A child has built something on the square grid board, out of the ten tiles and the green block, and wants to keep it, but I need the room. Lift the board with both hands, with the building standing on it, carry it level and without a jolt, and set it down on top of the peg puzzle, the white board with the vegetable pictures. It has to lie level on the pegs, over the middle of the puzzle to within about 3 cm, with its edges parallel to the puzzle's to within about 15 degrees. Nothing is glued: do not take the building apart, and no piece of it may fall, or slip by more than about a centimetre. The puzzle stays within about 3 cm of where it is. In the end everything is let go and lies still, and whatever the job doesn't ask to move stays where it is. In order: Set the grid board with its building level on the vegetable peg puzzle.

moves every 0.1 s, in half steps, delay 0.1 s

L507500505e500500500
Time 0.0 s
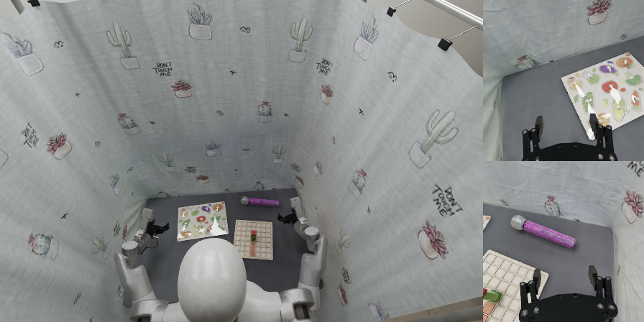C551 R558779393474559577594496534072e562773271 L395781378513559579598503481071e417774261

L527500516503506500500e499500501
L558502532507514499500e496498504
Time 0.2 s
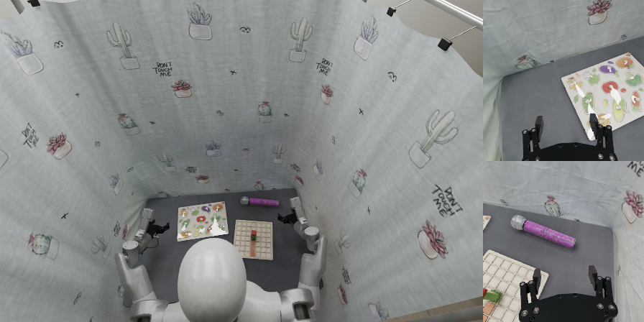C551 R558779393474559577594496534072e562773271 L396781379514559580598503481071e417774261

L585504545509518498500e493498507
L612508548509520495500e491498508
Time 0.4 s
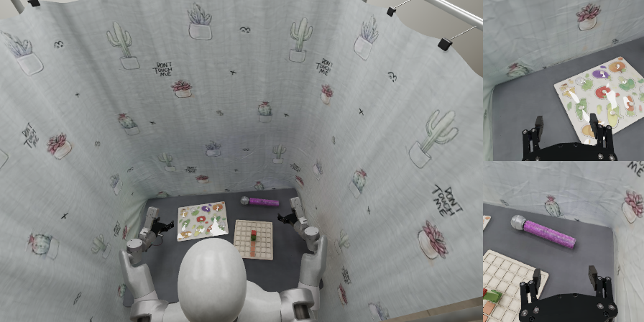C551 R558779393474559577594496534072e562773271 L403781383518556581597503476071e417774262

L635510546510522494500e490498509
L651518540509522492500e488498508
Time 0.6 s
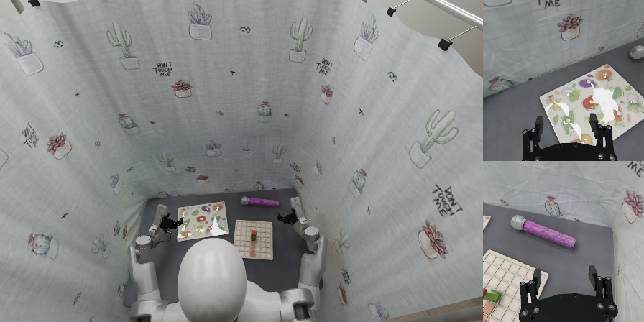C551 R558779393474559577594496534072e562773271 L416782388525553581595501469071e416774263

L660526529505522488500e488496511
L665534514502520485500e487496512
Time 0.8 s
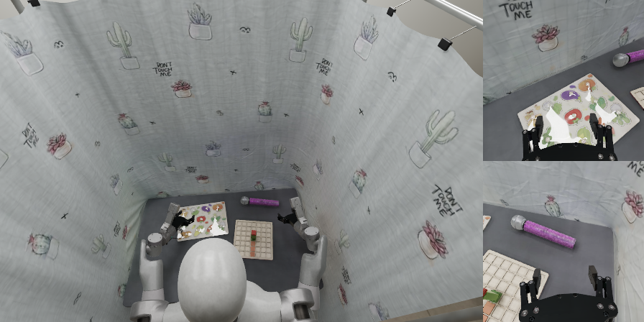C551 R558779393474559577594496534072e562773271 L431784392533549581593499462071e415774263

L662544498497516484500e487496509
L653558479492512485500e487496509
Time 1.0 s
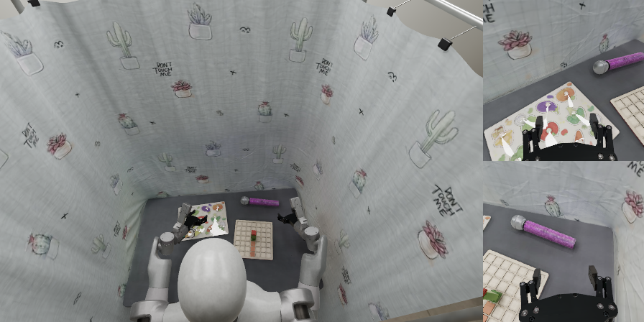C551 R558779393474559577594496534072e562773271 L448787393541546579590493457071e413773264

L638564466488508487500e487496506
L622574453482506489500e487496506
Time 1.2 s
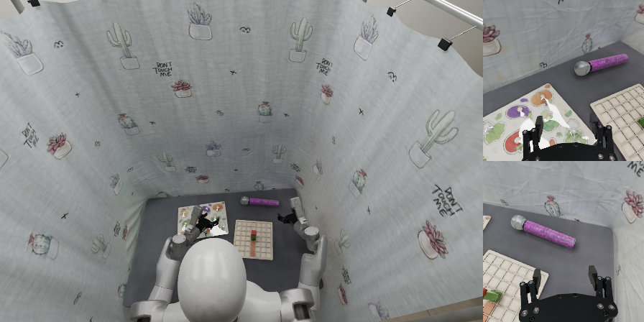C551 R558779393474559577594496534072e562773271 L463793391546546576588486455071e412773265

L601574448482504492500e488496508
L580574445482502495500e490496504
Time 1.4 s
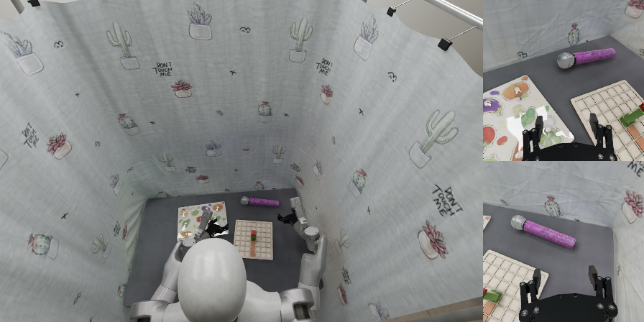C551 R558779393474559577594496534072e562773271 L475800386549548572587479455071e411773266

L561566448482502498500e493498504
L541550458486502499500e493498504
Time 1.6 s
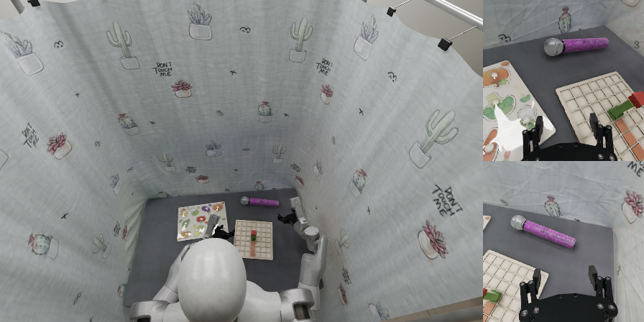C551 R558779393474559577594496534072e562773271 L483808380550552569586474456071e410772266

L521530476493500501500e494498502
L508514491e497498500
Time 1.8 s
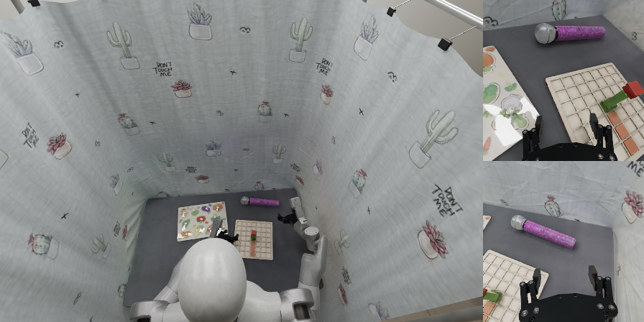C551 R558779393474559577594496534072e562773271 L487812377551555566586472457071e410772266

hold
hold
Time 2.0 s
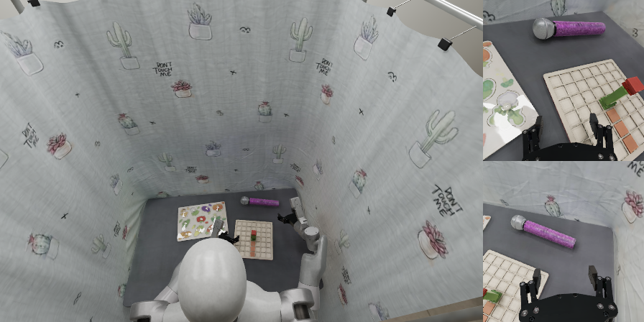C551 R558779393474559577594496534072e562773271 L487813376551556566586472457071e410772266

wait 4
R497504500e503500497
R489514497500496500500e508498488
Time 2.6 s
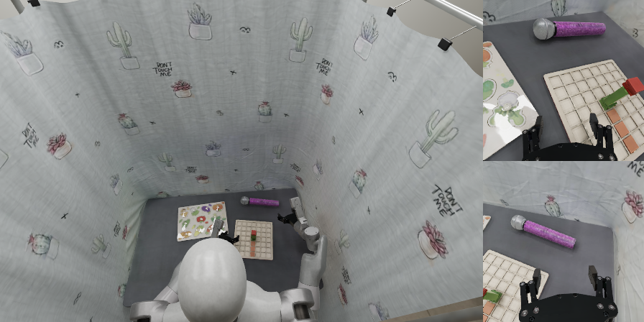C551 R558779393474559577594496534072e562773270 L487813376551556566586472457071e410772267

R481528490501492501500e516494475
R474542483500490503500e522490464
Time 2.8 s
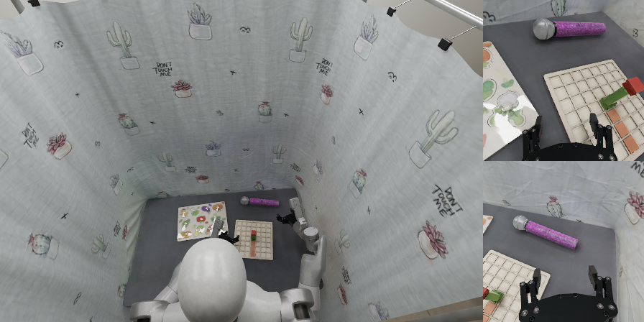C551 R557780393472557577593496536072e563773269 L487813376551556566586472457071e410772267

R467556475497490505500e529486458
R465564470497492508500e534482451
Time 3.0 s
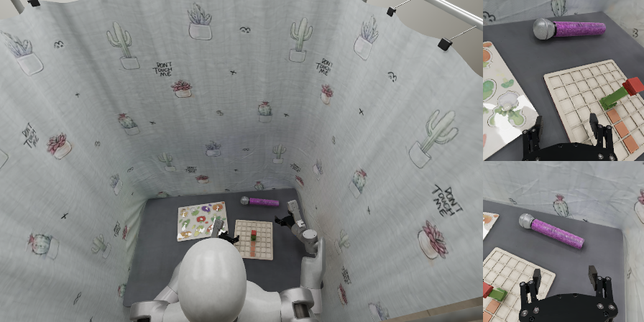C551 R553783391468556576592498539072e565772265 L487813376551556566586472457071e410772267

R467570463495494512500e536478447
R469574456492498515500e537474446
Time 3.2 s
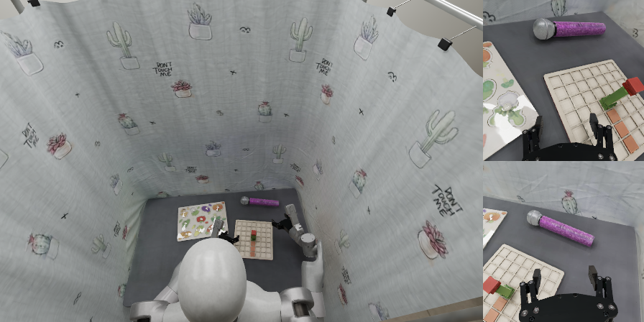C551 R549789389464555576591502542072e569770260 L487813376551556566586472457071e410772267

R479576452491502516500e537470448
R486576448489506518500e536468450
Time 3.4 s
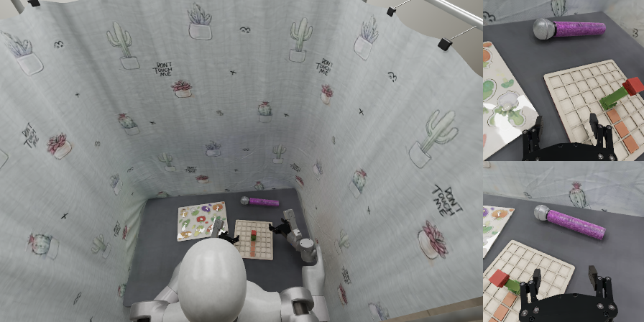C551 R546795385460553575590509542072e572767255 L487813376551556566586472457071e410772267

R496576447488512516500e534466454
R502570448486512515500e529468461
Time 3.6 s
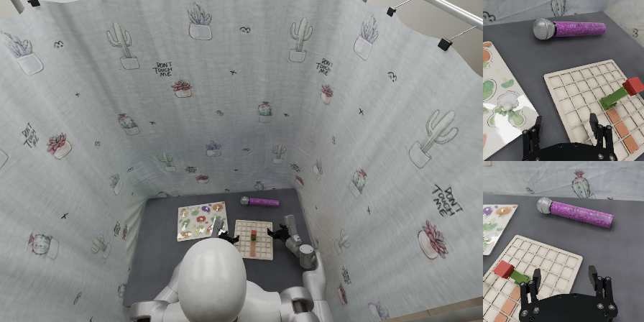C551 R545802380459552575591517538072e576764251 L487813376551556566586472457071e410772267

R506562452487512512500e524472470
R509548462488512508500e518478478
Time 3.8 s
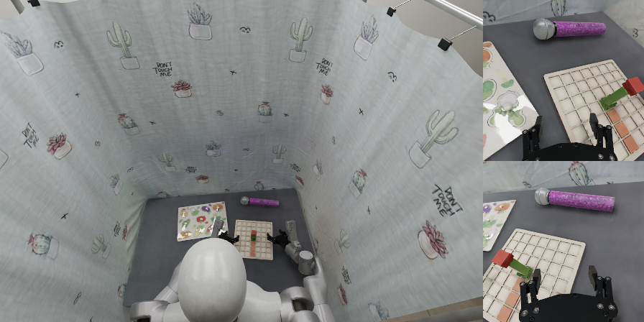C551 R545808376459553574591524533072e578761247 L487813376551556566586472457071e410772267

R506532473491506505500e512486487
R502514487e506494495
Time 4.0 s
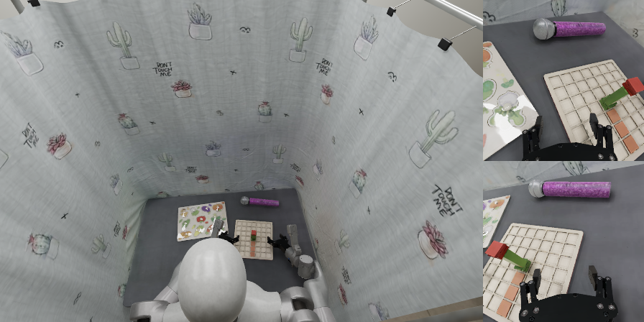C551 R545812372460555574592528529072e580759245 L487813376551556566586472457071e410772267

R502506496
hold
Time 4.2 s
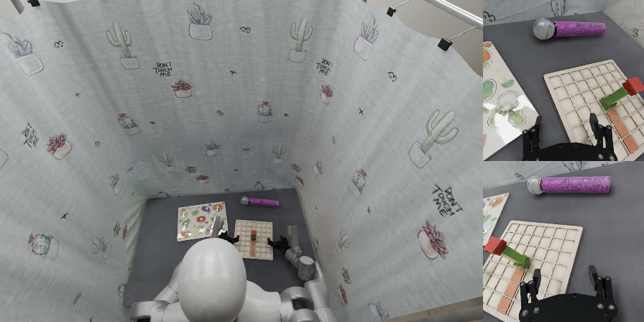C551 R546813372460555573592528528072e580759245 L487813376551556566586472457071e410772267

hold
hold
R499516501500500500460 L504510499500498500460
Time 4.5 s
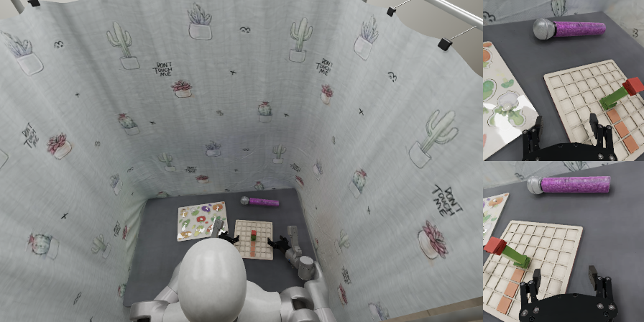C551 R545813372460555573592528528072e580759245 L487813376551556566586472457071e410772267

R497532505500500500460 L507522496500498500460
R497522505499498499469 L509516495499500499470
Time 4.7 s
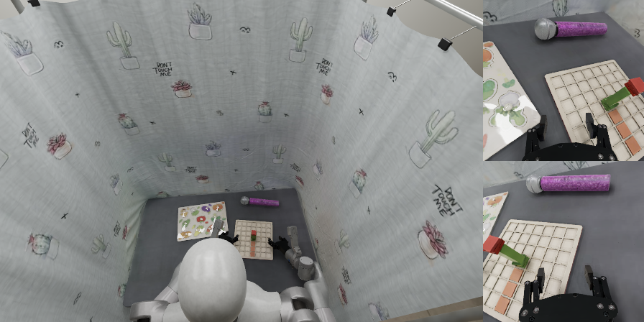C551 R546815372461555573592528528051e580759245 L487814376550555567587473458050e410772267

R491516502500500500487 L509518495499500499489
R489518502 L511520498
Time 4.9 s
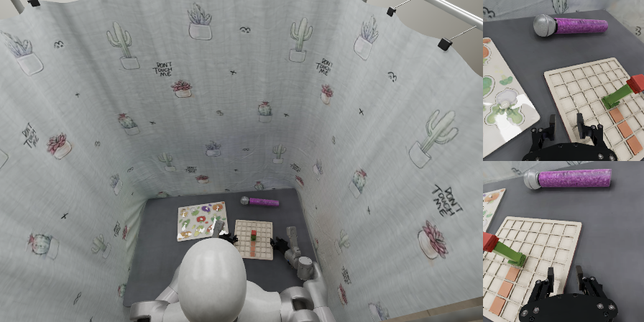C551 R545817372461556573592528528032e580760246 L488816376550556567587473458031e411772266

R490522501 L514522495
R494512502 L510512496
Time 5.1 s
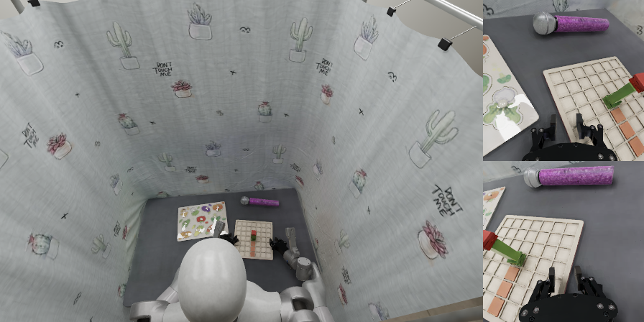C551 R544819372461556573592528528030e579760246 L489818376550556567587473458030e411773267

R497510503 L506510498
R496510501 L504510499
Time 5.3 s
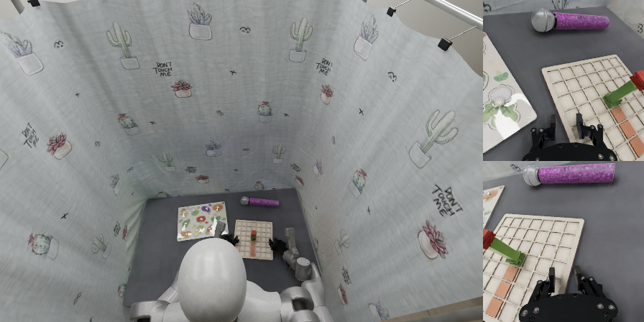C551 R544821372461555573592528528030e579761247 L489820376550556567587472458030e412773267

R496512501 L507512499
R496508501 L507506499
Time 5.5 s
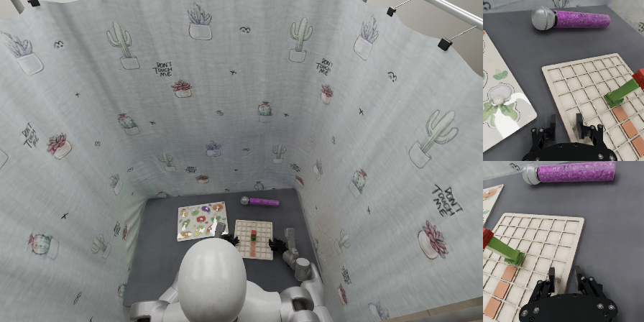C551 R543822372461556573592528528030e578761247 L489821375550556567587472458030e412773267

R499508501 L504506499
R499508501 L503508500
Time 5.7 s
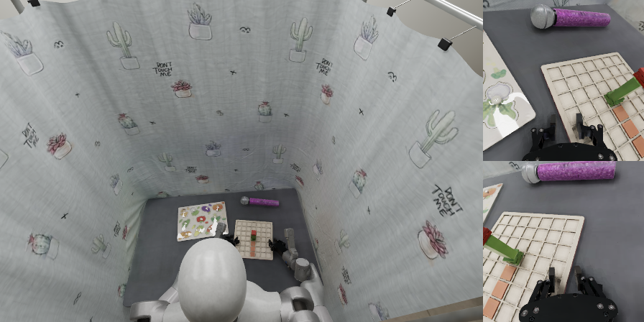C551 R543822372461555573592528528030e578761247 L490822375550556567587472458030e412773267

R500512500 L503512500
R499512499 L503510497
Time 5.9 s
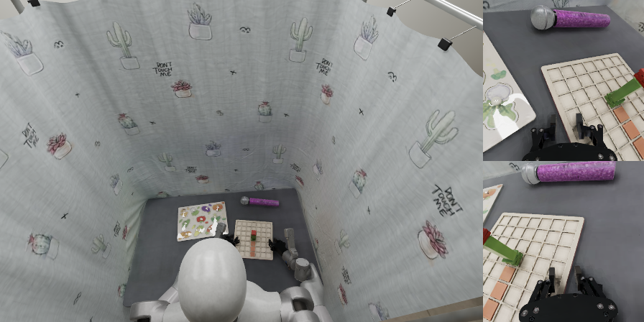C551 R543823373461555574592528528029e578761248 L490822376550555567586472458029e413773267

R499510496 L500510494
R499510493 L499510493
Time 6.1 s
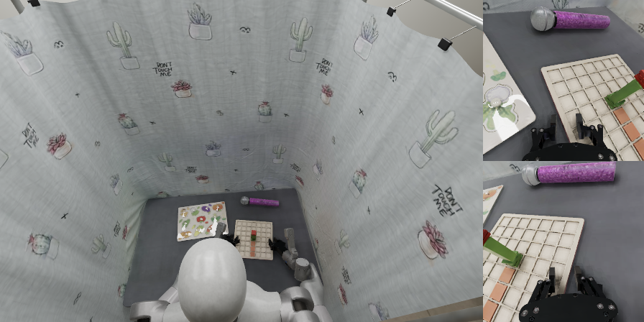C551 R543823373461554574592528528029e578762248 L490822376550554567586472458029e413773267

R499510493 L500510494
R499510493 L500510494
R499510493 L500510494
R500510494 L500510494
R500510494 L500510494
R499510493 L499510493
R499510493 L499510493
R500510494 L499510493
R500510494 L500510494
R499510493 L500510494
R493504495 L506504492
R488498495 L512498492
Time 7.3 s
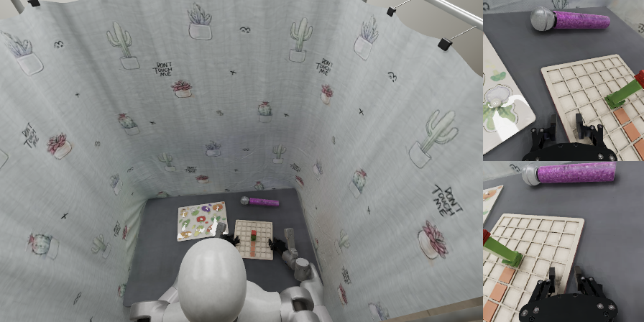C551 R543823373461554574592528528029e578762248 L490822376550554567587472458029e413773267

R485500495 L516500491
R483500496 L517500493
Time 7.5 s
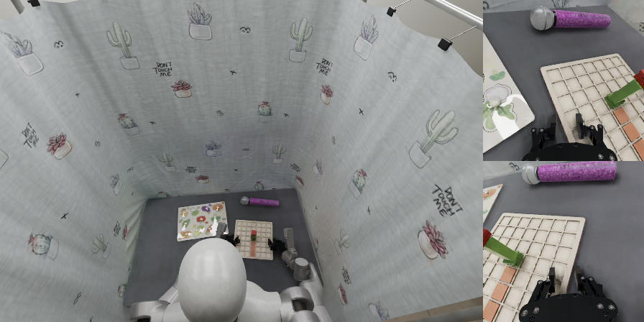C551 R542823373461555574592528528029e578762248 L491822376550555567587473458029e413773267

R483500499 L517500495
R482500500 L517500495
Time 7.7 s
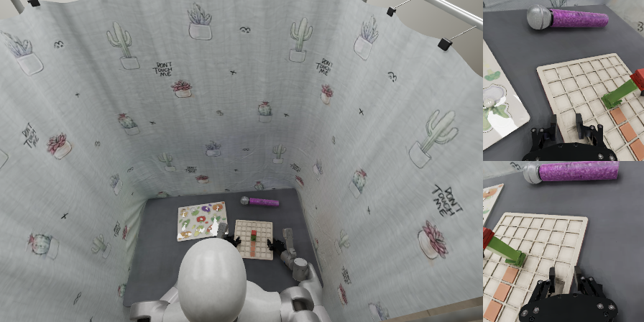C551 R541823373461555574592528528029e577762247 L492822376550555567587473458029e414773267

R483494499 L516494494
R485488498 L515488492
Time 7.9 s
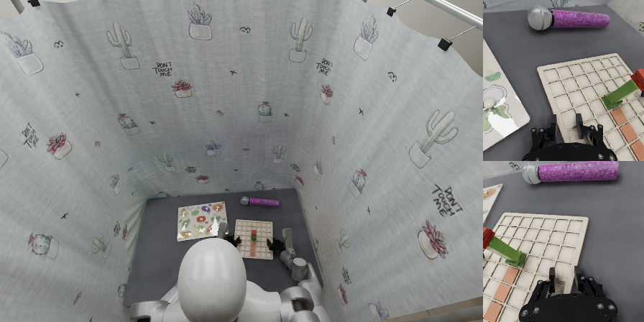C551 R541823373462556574592527527029e577762248 L492822376549556567587473459029e415774267

R485476498 L515478492
R486466499 L514466495
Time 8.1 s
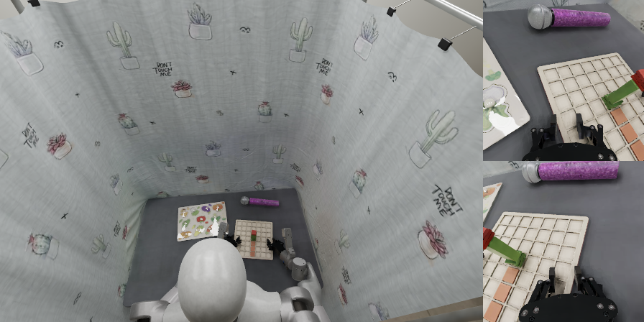C551 R541822373463557573593527527029e577762247 L492822376548557567588474459029e415774267

R486458502 L514458498
R486456502 L516458497
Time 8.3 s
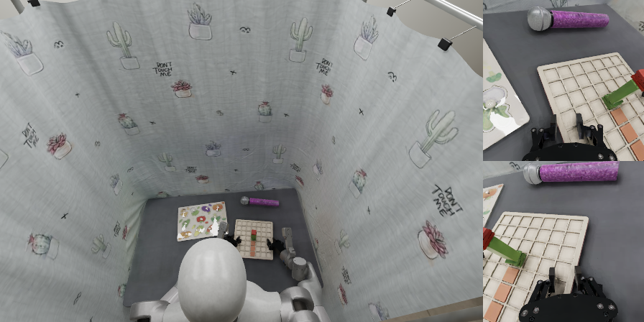C551 R541820372463557573593527526029e577762247 L492819375548557567588474459030e415773267

R486464502 L516466497
R486470502 L516472497
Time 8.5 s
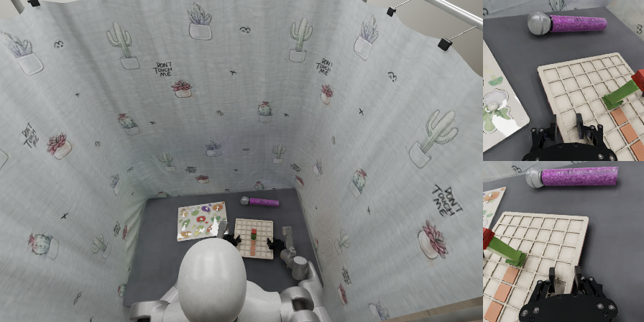C551 R541817372463557573593527526029e577761246 L492816376548557567588474459030e414773267

R486478502 L514480495
R486484502 L514484495
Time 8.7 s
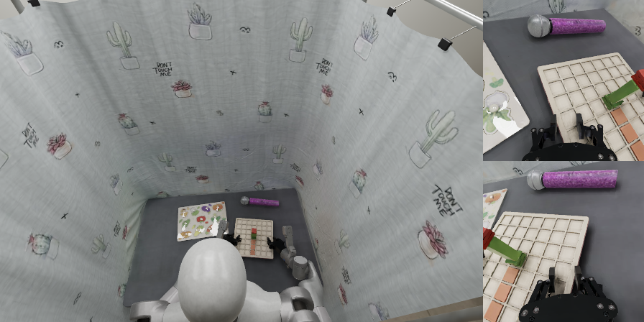C551 R541816372463557573593527526029e578761246 L492815376548557567588474459030e414773267

R486488502 L514488495
R486488502 L516488497
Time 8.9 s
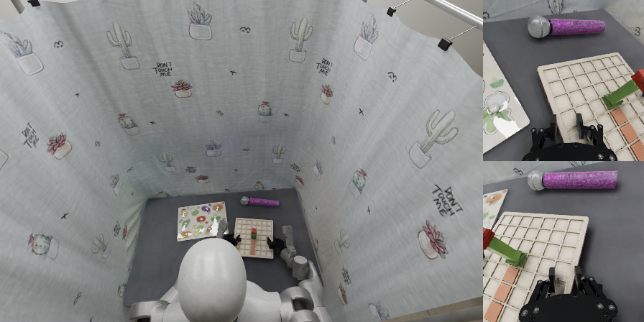C551 R541816372463557573593527526029e578761246 L492815375548557567588474459030e414773267

R486488502 L516488497
R486488502 L516488497
R486488502 L516488497
R486488502 L516488497
R486488502 L516488497
R486488502 L516488497
R486488502 L516488497
R486488502 L516488497
R486488502 L516488497
R481486503 L511486498
R478484506503496503500 L507484499
R468482509503494503500 L497482503
R461480513503494503500 L488480505502500496500
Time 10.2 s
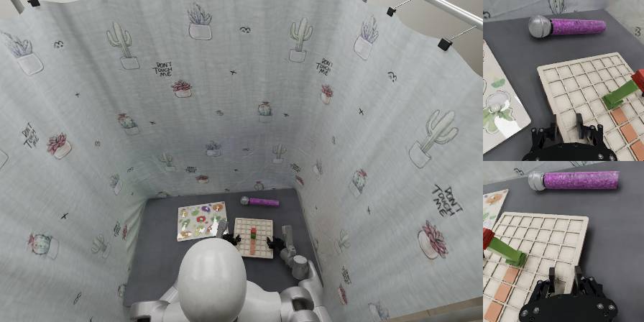C551 R540815373462557573593527527029e577761246 L491815376548557567588474459030e414773267

R451480517503494503500 L480480507
R446480521503494503500 L474482510502498496500
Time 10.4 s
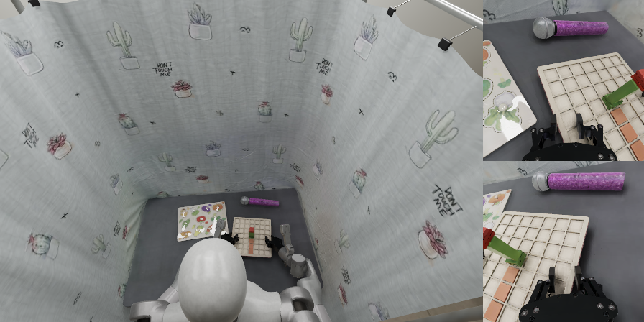C551 R537815374462557572592526528029e577762248 L488814376548557567588474460030e412773267

R438482523504494504500 L467486511
R435484526504494504500 L462486512502498496500
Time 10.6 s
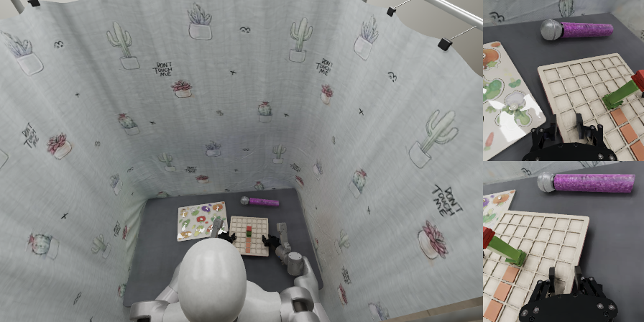C551 R533814376461557572592526529029e576764250 L484813378547557568588474461030e410772266

R428488527501492504500 L455488513502496496500
R425488530501492504500 L452488516502496496500
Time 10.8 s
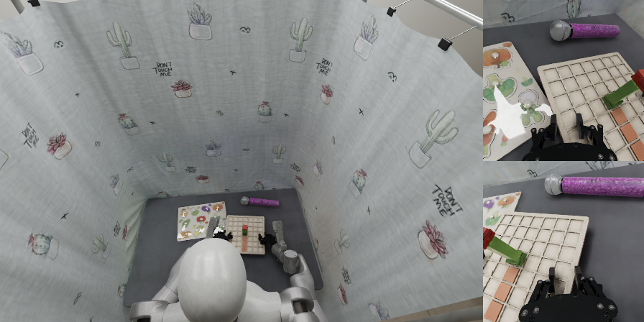C551 R527814378460557571591526531029e574766253 L479813379546557569589474463030e408771266

R422486532504492504500 L448488517502496496500
R419486532504492504500 L447488518502496496500
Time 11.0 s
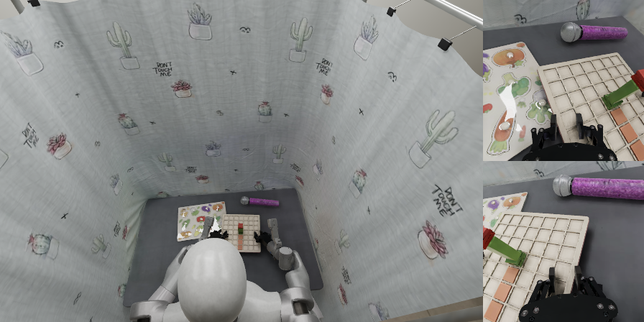C551 R521814381458557571591526533029e571768257 L472813381544557570590474465030e405771265

R444486521501494504500 L472488511
R444486521501494504500 L471490512502498496500
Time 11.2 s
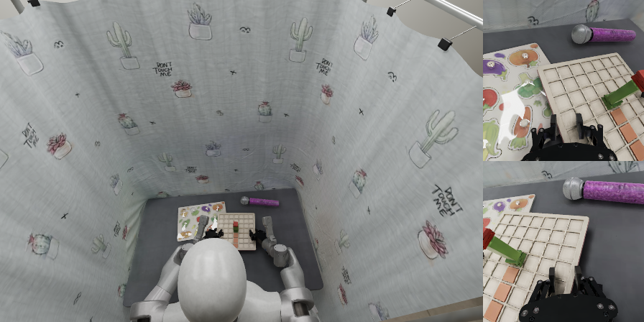C551 R515814383457557570590527534029e569770261 L466813383543557570590474466030e403770265

R430490527503492503500 L459488515502498496500
R438488520501492504500 L467488514
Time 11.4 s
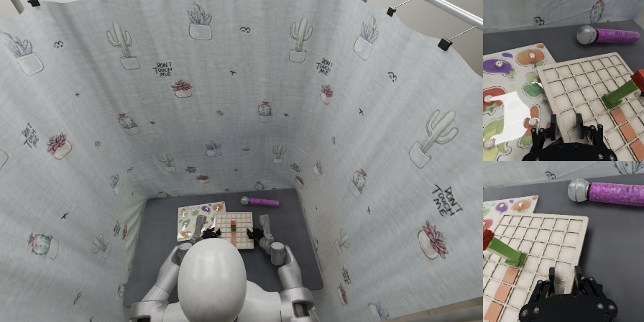C551 R511814386456557569590526535029e567771264 L462813384542557571591473467030e402769265

R439486522501494504500 L468486515502498496500
R429488526501494504500 L456488517502496496500
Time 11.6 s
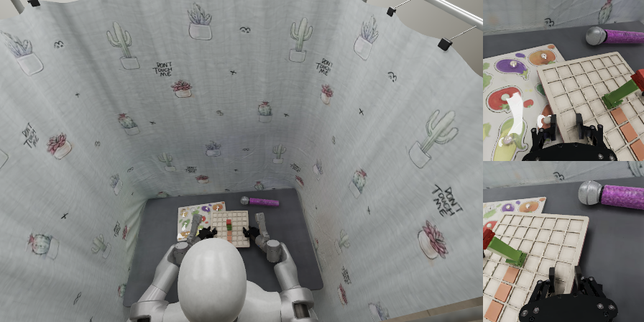C551 R506814388455557568589526537029e565772267 L457813385541557571591473469030e400768265

R437486519502494506500 L465488515
R439484522504494504500 L468486515503498497500
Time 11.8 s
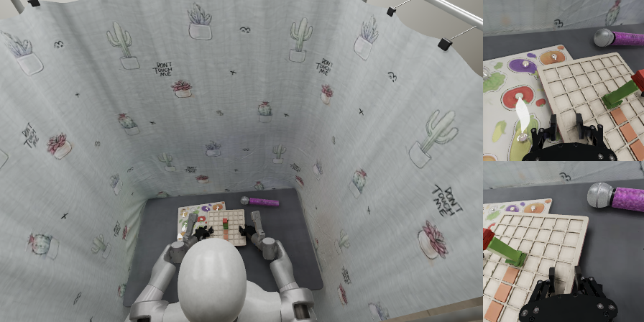C551 R501814390453557568588527538029e562773270 L452813386539557572592474471030e398767265

R429488526503492503500 L458486519502498496500
R438486520501492504500 L466486516
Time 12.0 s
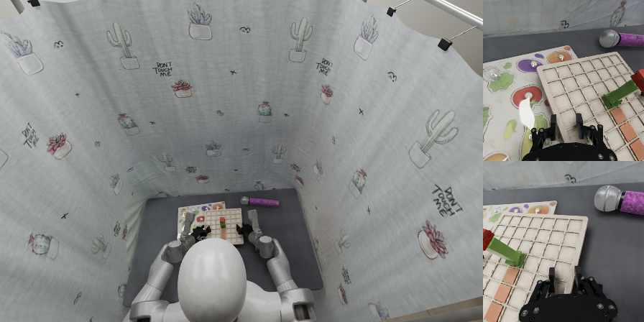C551 R496814392453557567588527540029e559774273 L447813388539557572592473472030e397766265

R438484520501494504500 L466486516503498497500
R428488524503494503500 L458488519503498495500
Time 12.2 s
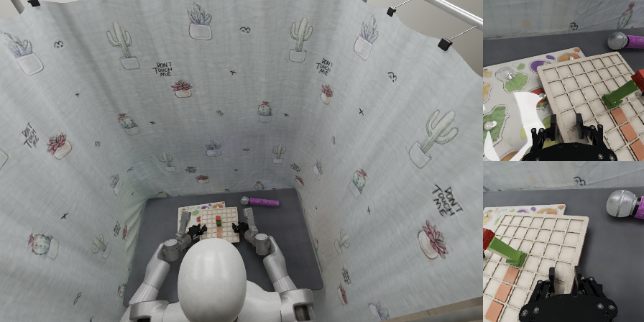C551 R491814394451557566587527541029e557774277 L442813389538557573593473473030e395765266

R441486518501494504500 L469486517
R444486518501494504500 L474486515503498497500
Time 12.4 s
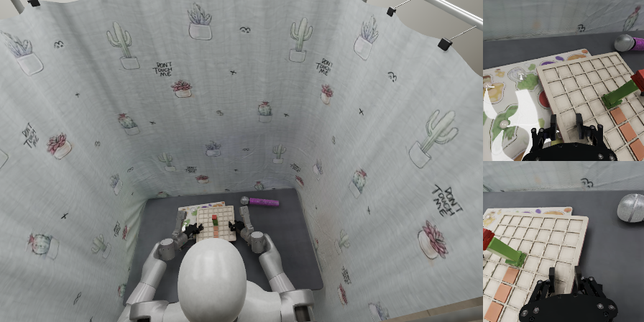C551 R486814396451557566587527542029e554774280 L437813391537557574593473474030e394764266

R435488523501492504500 L462488518503496497500
R425484524501492504500 L452486521
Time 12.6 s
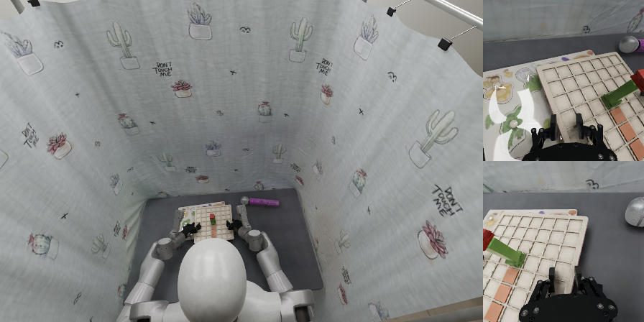C551 R482815398450557565586527543029e551774283 L433813392536557574593473476030e393764266

R428482524503492503500 L456486520503498497500
R434484522503494503500e485490546 L463486519503498497500
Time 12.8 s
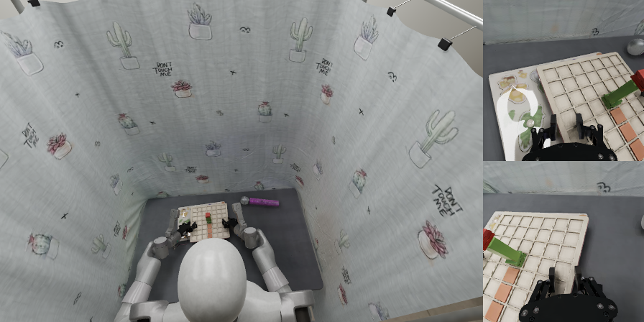C551 R476814401448557564585527545029e548774287 L427813393535557575594473477030e391763267

R441486521501494504500e490488546 L469486517503498497500
R452488516503494503500 L481488514
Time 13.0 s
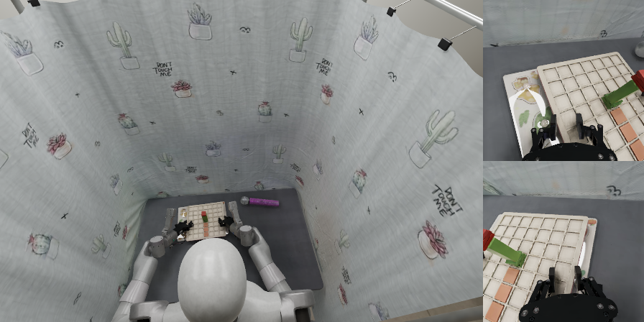C551 R470814403448557563585527546029e546773291 L422813395533557575594473479030e390762268

R457490512503494503500 L485490513503500497500
R463494506501496504500 L491496511
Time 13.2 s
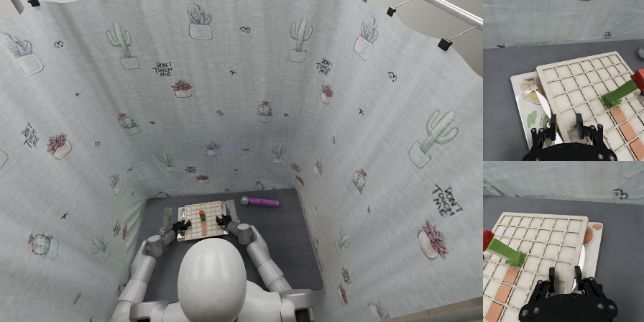C551 R467815404447557563584527547029e545772294 L419814396533557575594473479030e389761268

R471496504 L500498508
R479502500e509494519 L507502505
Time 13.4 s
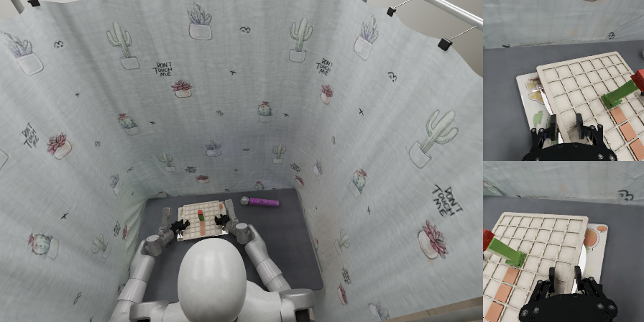C551 R465815405447557563584527547029e544772296 L417814396532557576594473480030e389761269

R483504499e516492518 L512506505
R492504500 L520504504
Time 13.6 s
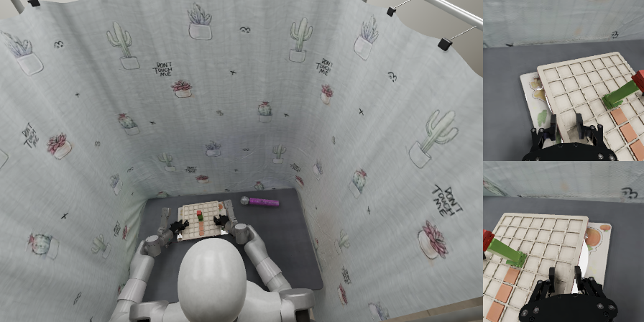C551 R464816405446556563584528547029e545771297 L416816397532557576595474480030e389761269

R492502500 L520500504
R489504499 L517500504
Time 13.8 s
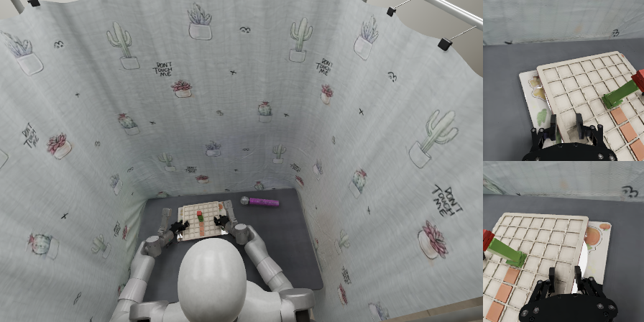C551 R464818405446556563584527547029e546771298 L416817397532557576594474480030e389761270

R489504499 L517502504
R487500498 L517502501
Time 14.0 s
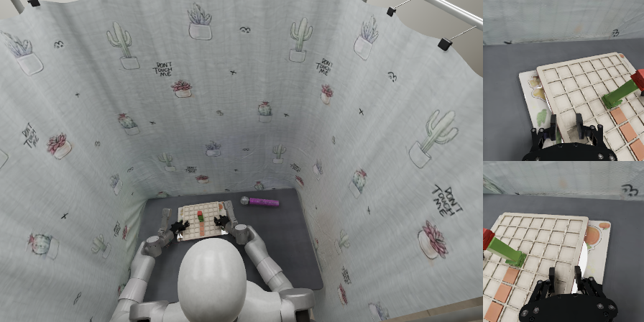C551 R464819406446556563584527547029e545771298 L416818397532556576594474480030e390761270

R493500495e513494512 L513500499
R497498497e519494512 L507498499
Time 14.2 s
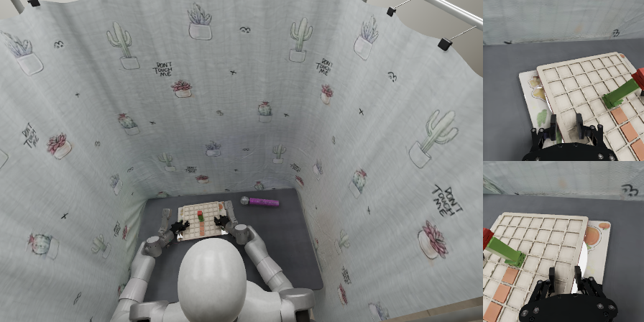C551 R464819406446556563584528547029e546771299 L416818397532556576594473480030e390761270

R503498497 L504498499
R506498498 L500498497
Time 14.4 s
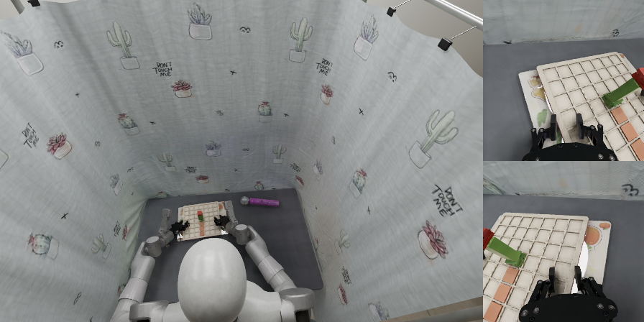C551 R464819406445555563583528548029e548770300 L416818397533556576594473479030e390761270

R508498500 L496496498
R507498502 L496496501
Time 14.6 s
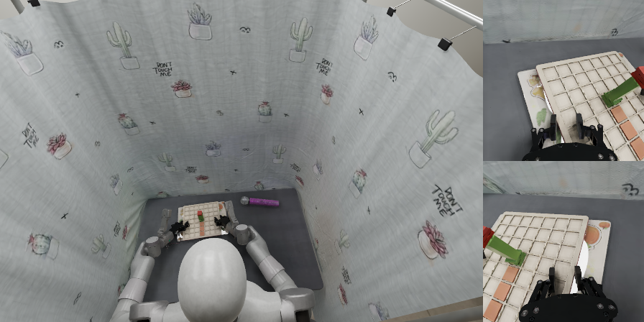C551 R465819405445555562583528548029e548770300 L416818396534556576594472479030e390761270

R504498502 L499496501
L500496503
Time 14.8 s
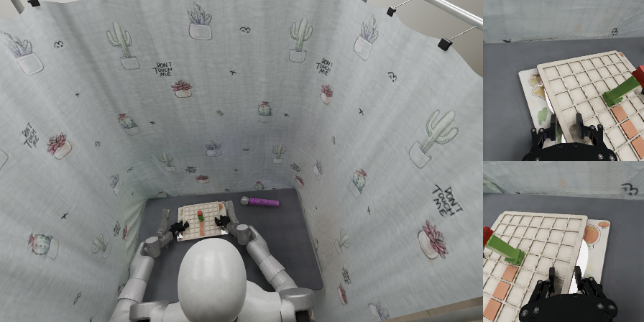C551 R465819405445555562583528548029e549770300 L416818396534556576594472479030e389761270

L500496503
L500496503
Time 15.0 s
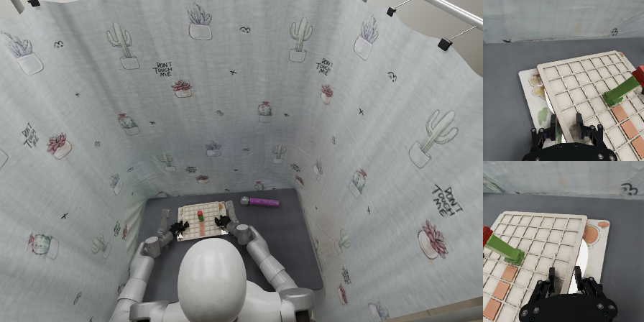C551 R466819405445555562583528548029e549770300 L416818396534556576594472479030e389761270

L501496501
L501496501
L501496501
L501496501
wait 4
R507492502 L493492498
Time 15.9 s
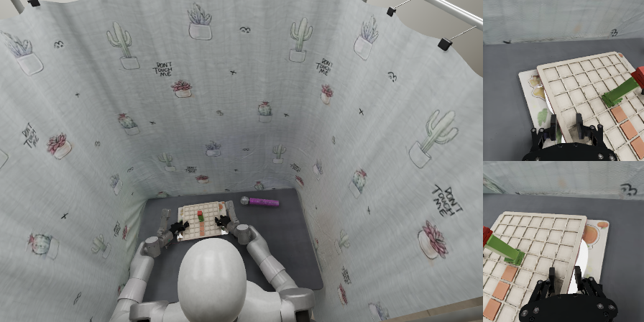C551 R466819405445555562583528548029e549770300 L416818397534556576594472479029e389761270

R513484502 L485484498
R523470499501498499540 L478472490500498500540
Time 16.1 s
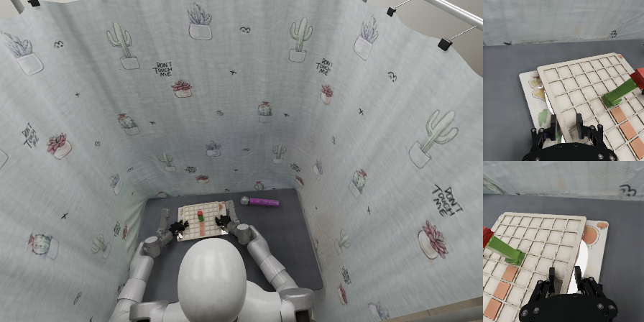C551 R466818406445555562583528548029e550770299 L415817397534555576594472479029e389761269

R527460495501500499540 L475462484500498500540
R533452492500500500530 L476454479500500500530
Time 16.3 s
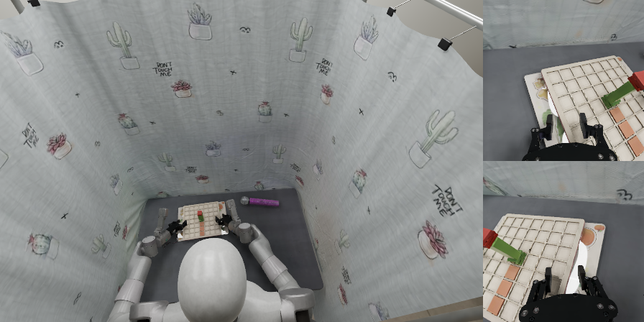C551 R468814405444555562582528549049e552770299 L413813396533555576594472479051e387759268

R531450486500500500512 L474450477499500501511
R529458488 L479458476
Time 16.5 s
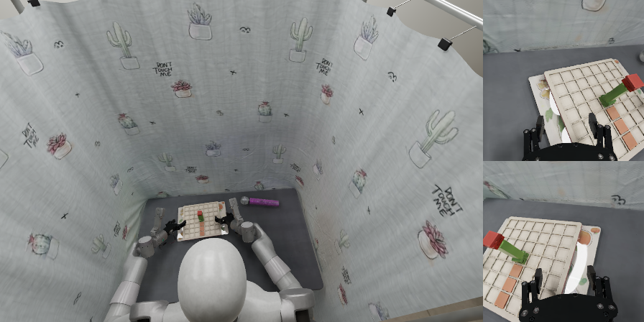C551 R471809404444555562582528549068e555770297 L410808394533555576594472479069e385757265

R524468484 L483468478
R516484491 L492486485
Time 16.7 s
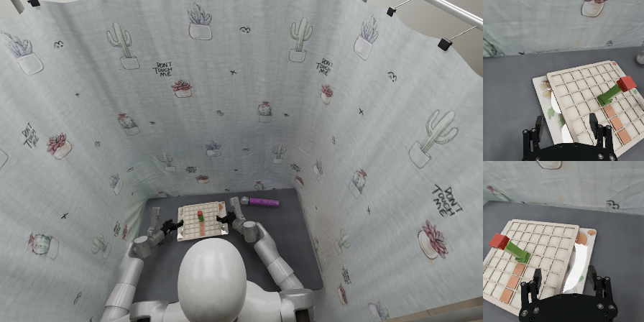C551 R474805403444555562582528549070e557770296 L408804392533555576594472480070e383756263

R506496498 L496498496
hold
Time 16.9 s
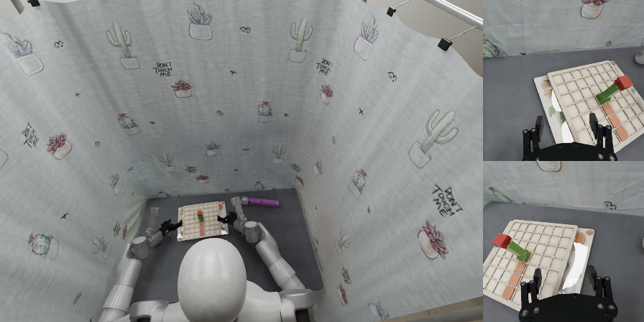C551 R475803402444555562582528549070e558770295 L408802391533555576594472480070e382755262

hold
hold
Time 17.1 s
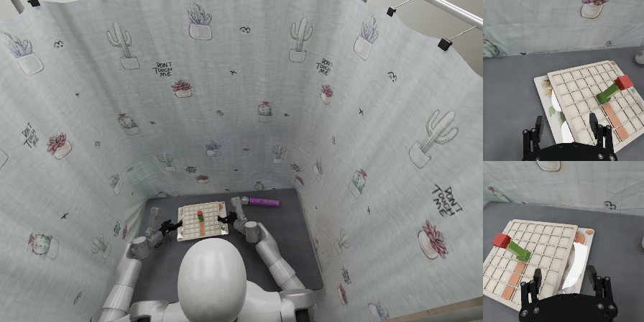C551 R475803402444555562582528549070e558770295 L407802391533555576594472480070e382755262

hold
hold
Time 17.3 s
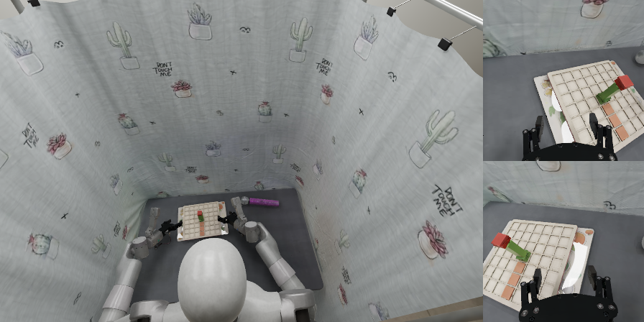C551 R475803402444555562583528549070e558770295 L407803390533556576594472480070e382755262

hold
hold
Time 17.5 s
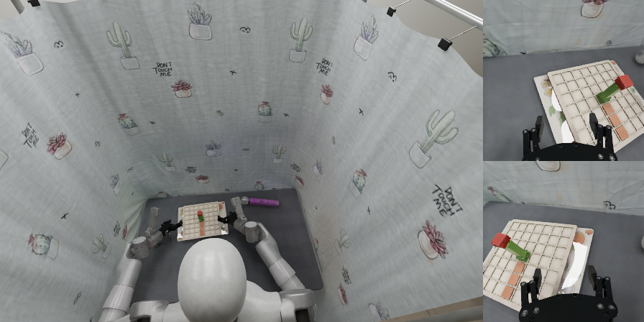C551 R475804402444555562583528549070e558770295 L407803390533556576594472480070e382755262

hold
hold
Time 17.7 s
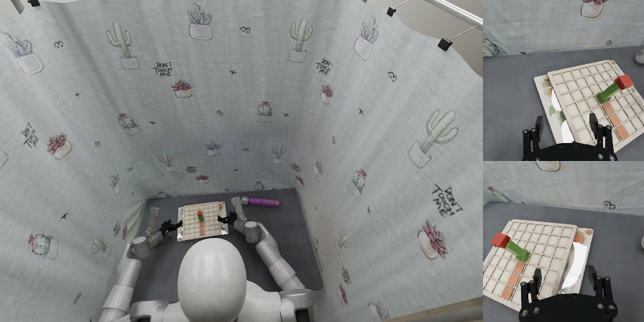C551 R475804402445555562583528549070e558770295 L407803390533556576594472480070e382755262

hold
hold
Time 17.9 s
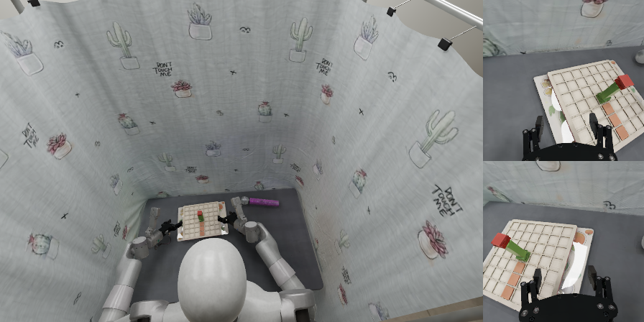C551 R475804402444555562583528549070e558770295 L407803390533556576594472480070e382755262

hold
hold
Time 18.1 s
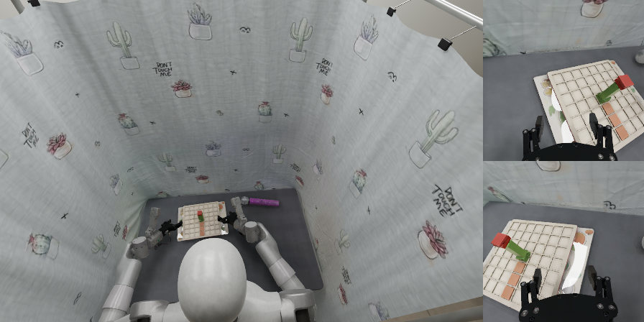C551 R475804402444555562583528549070e558770295 L407803390533556576594472480070e382755262

done
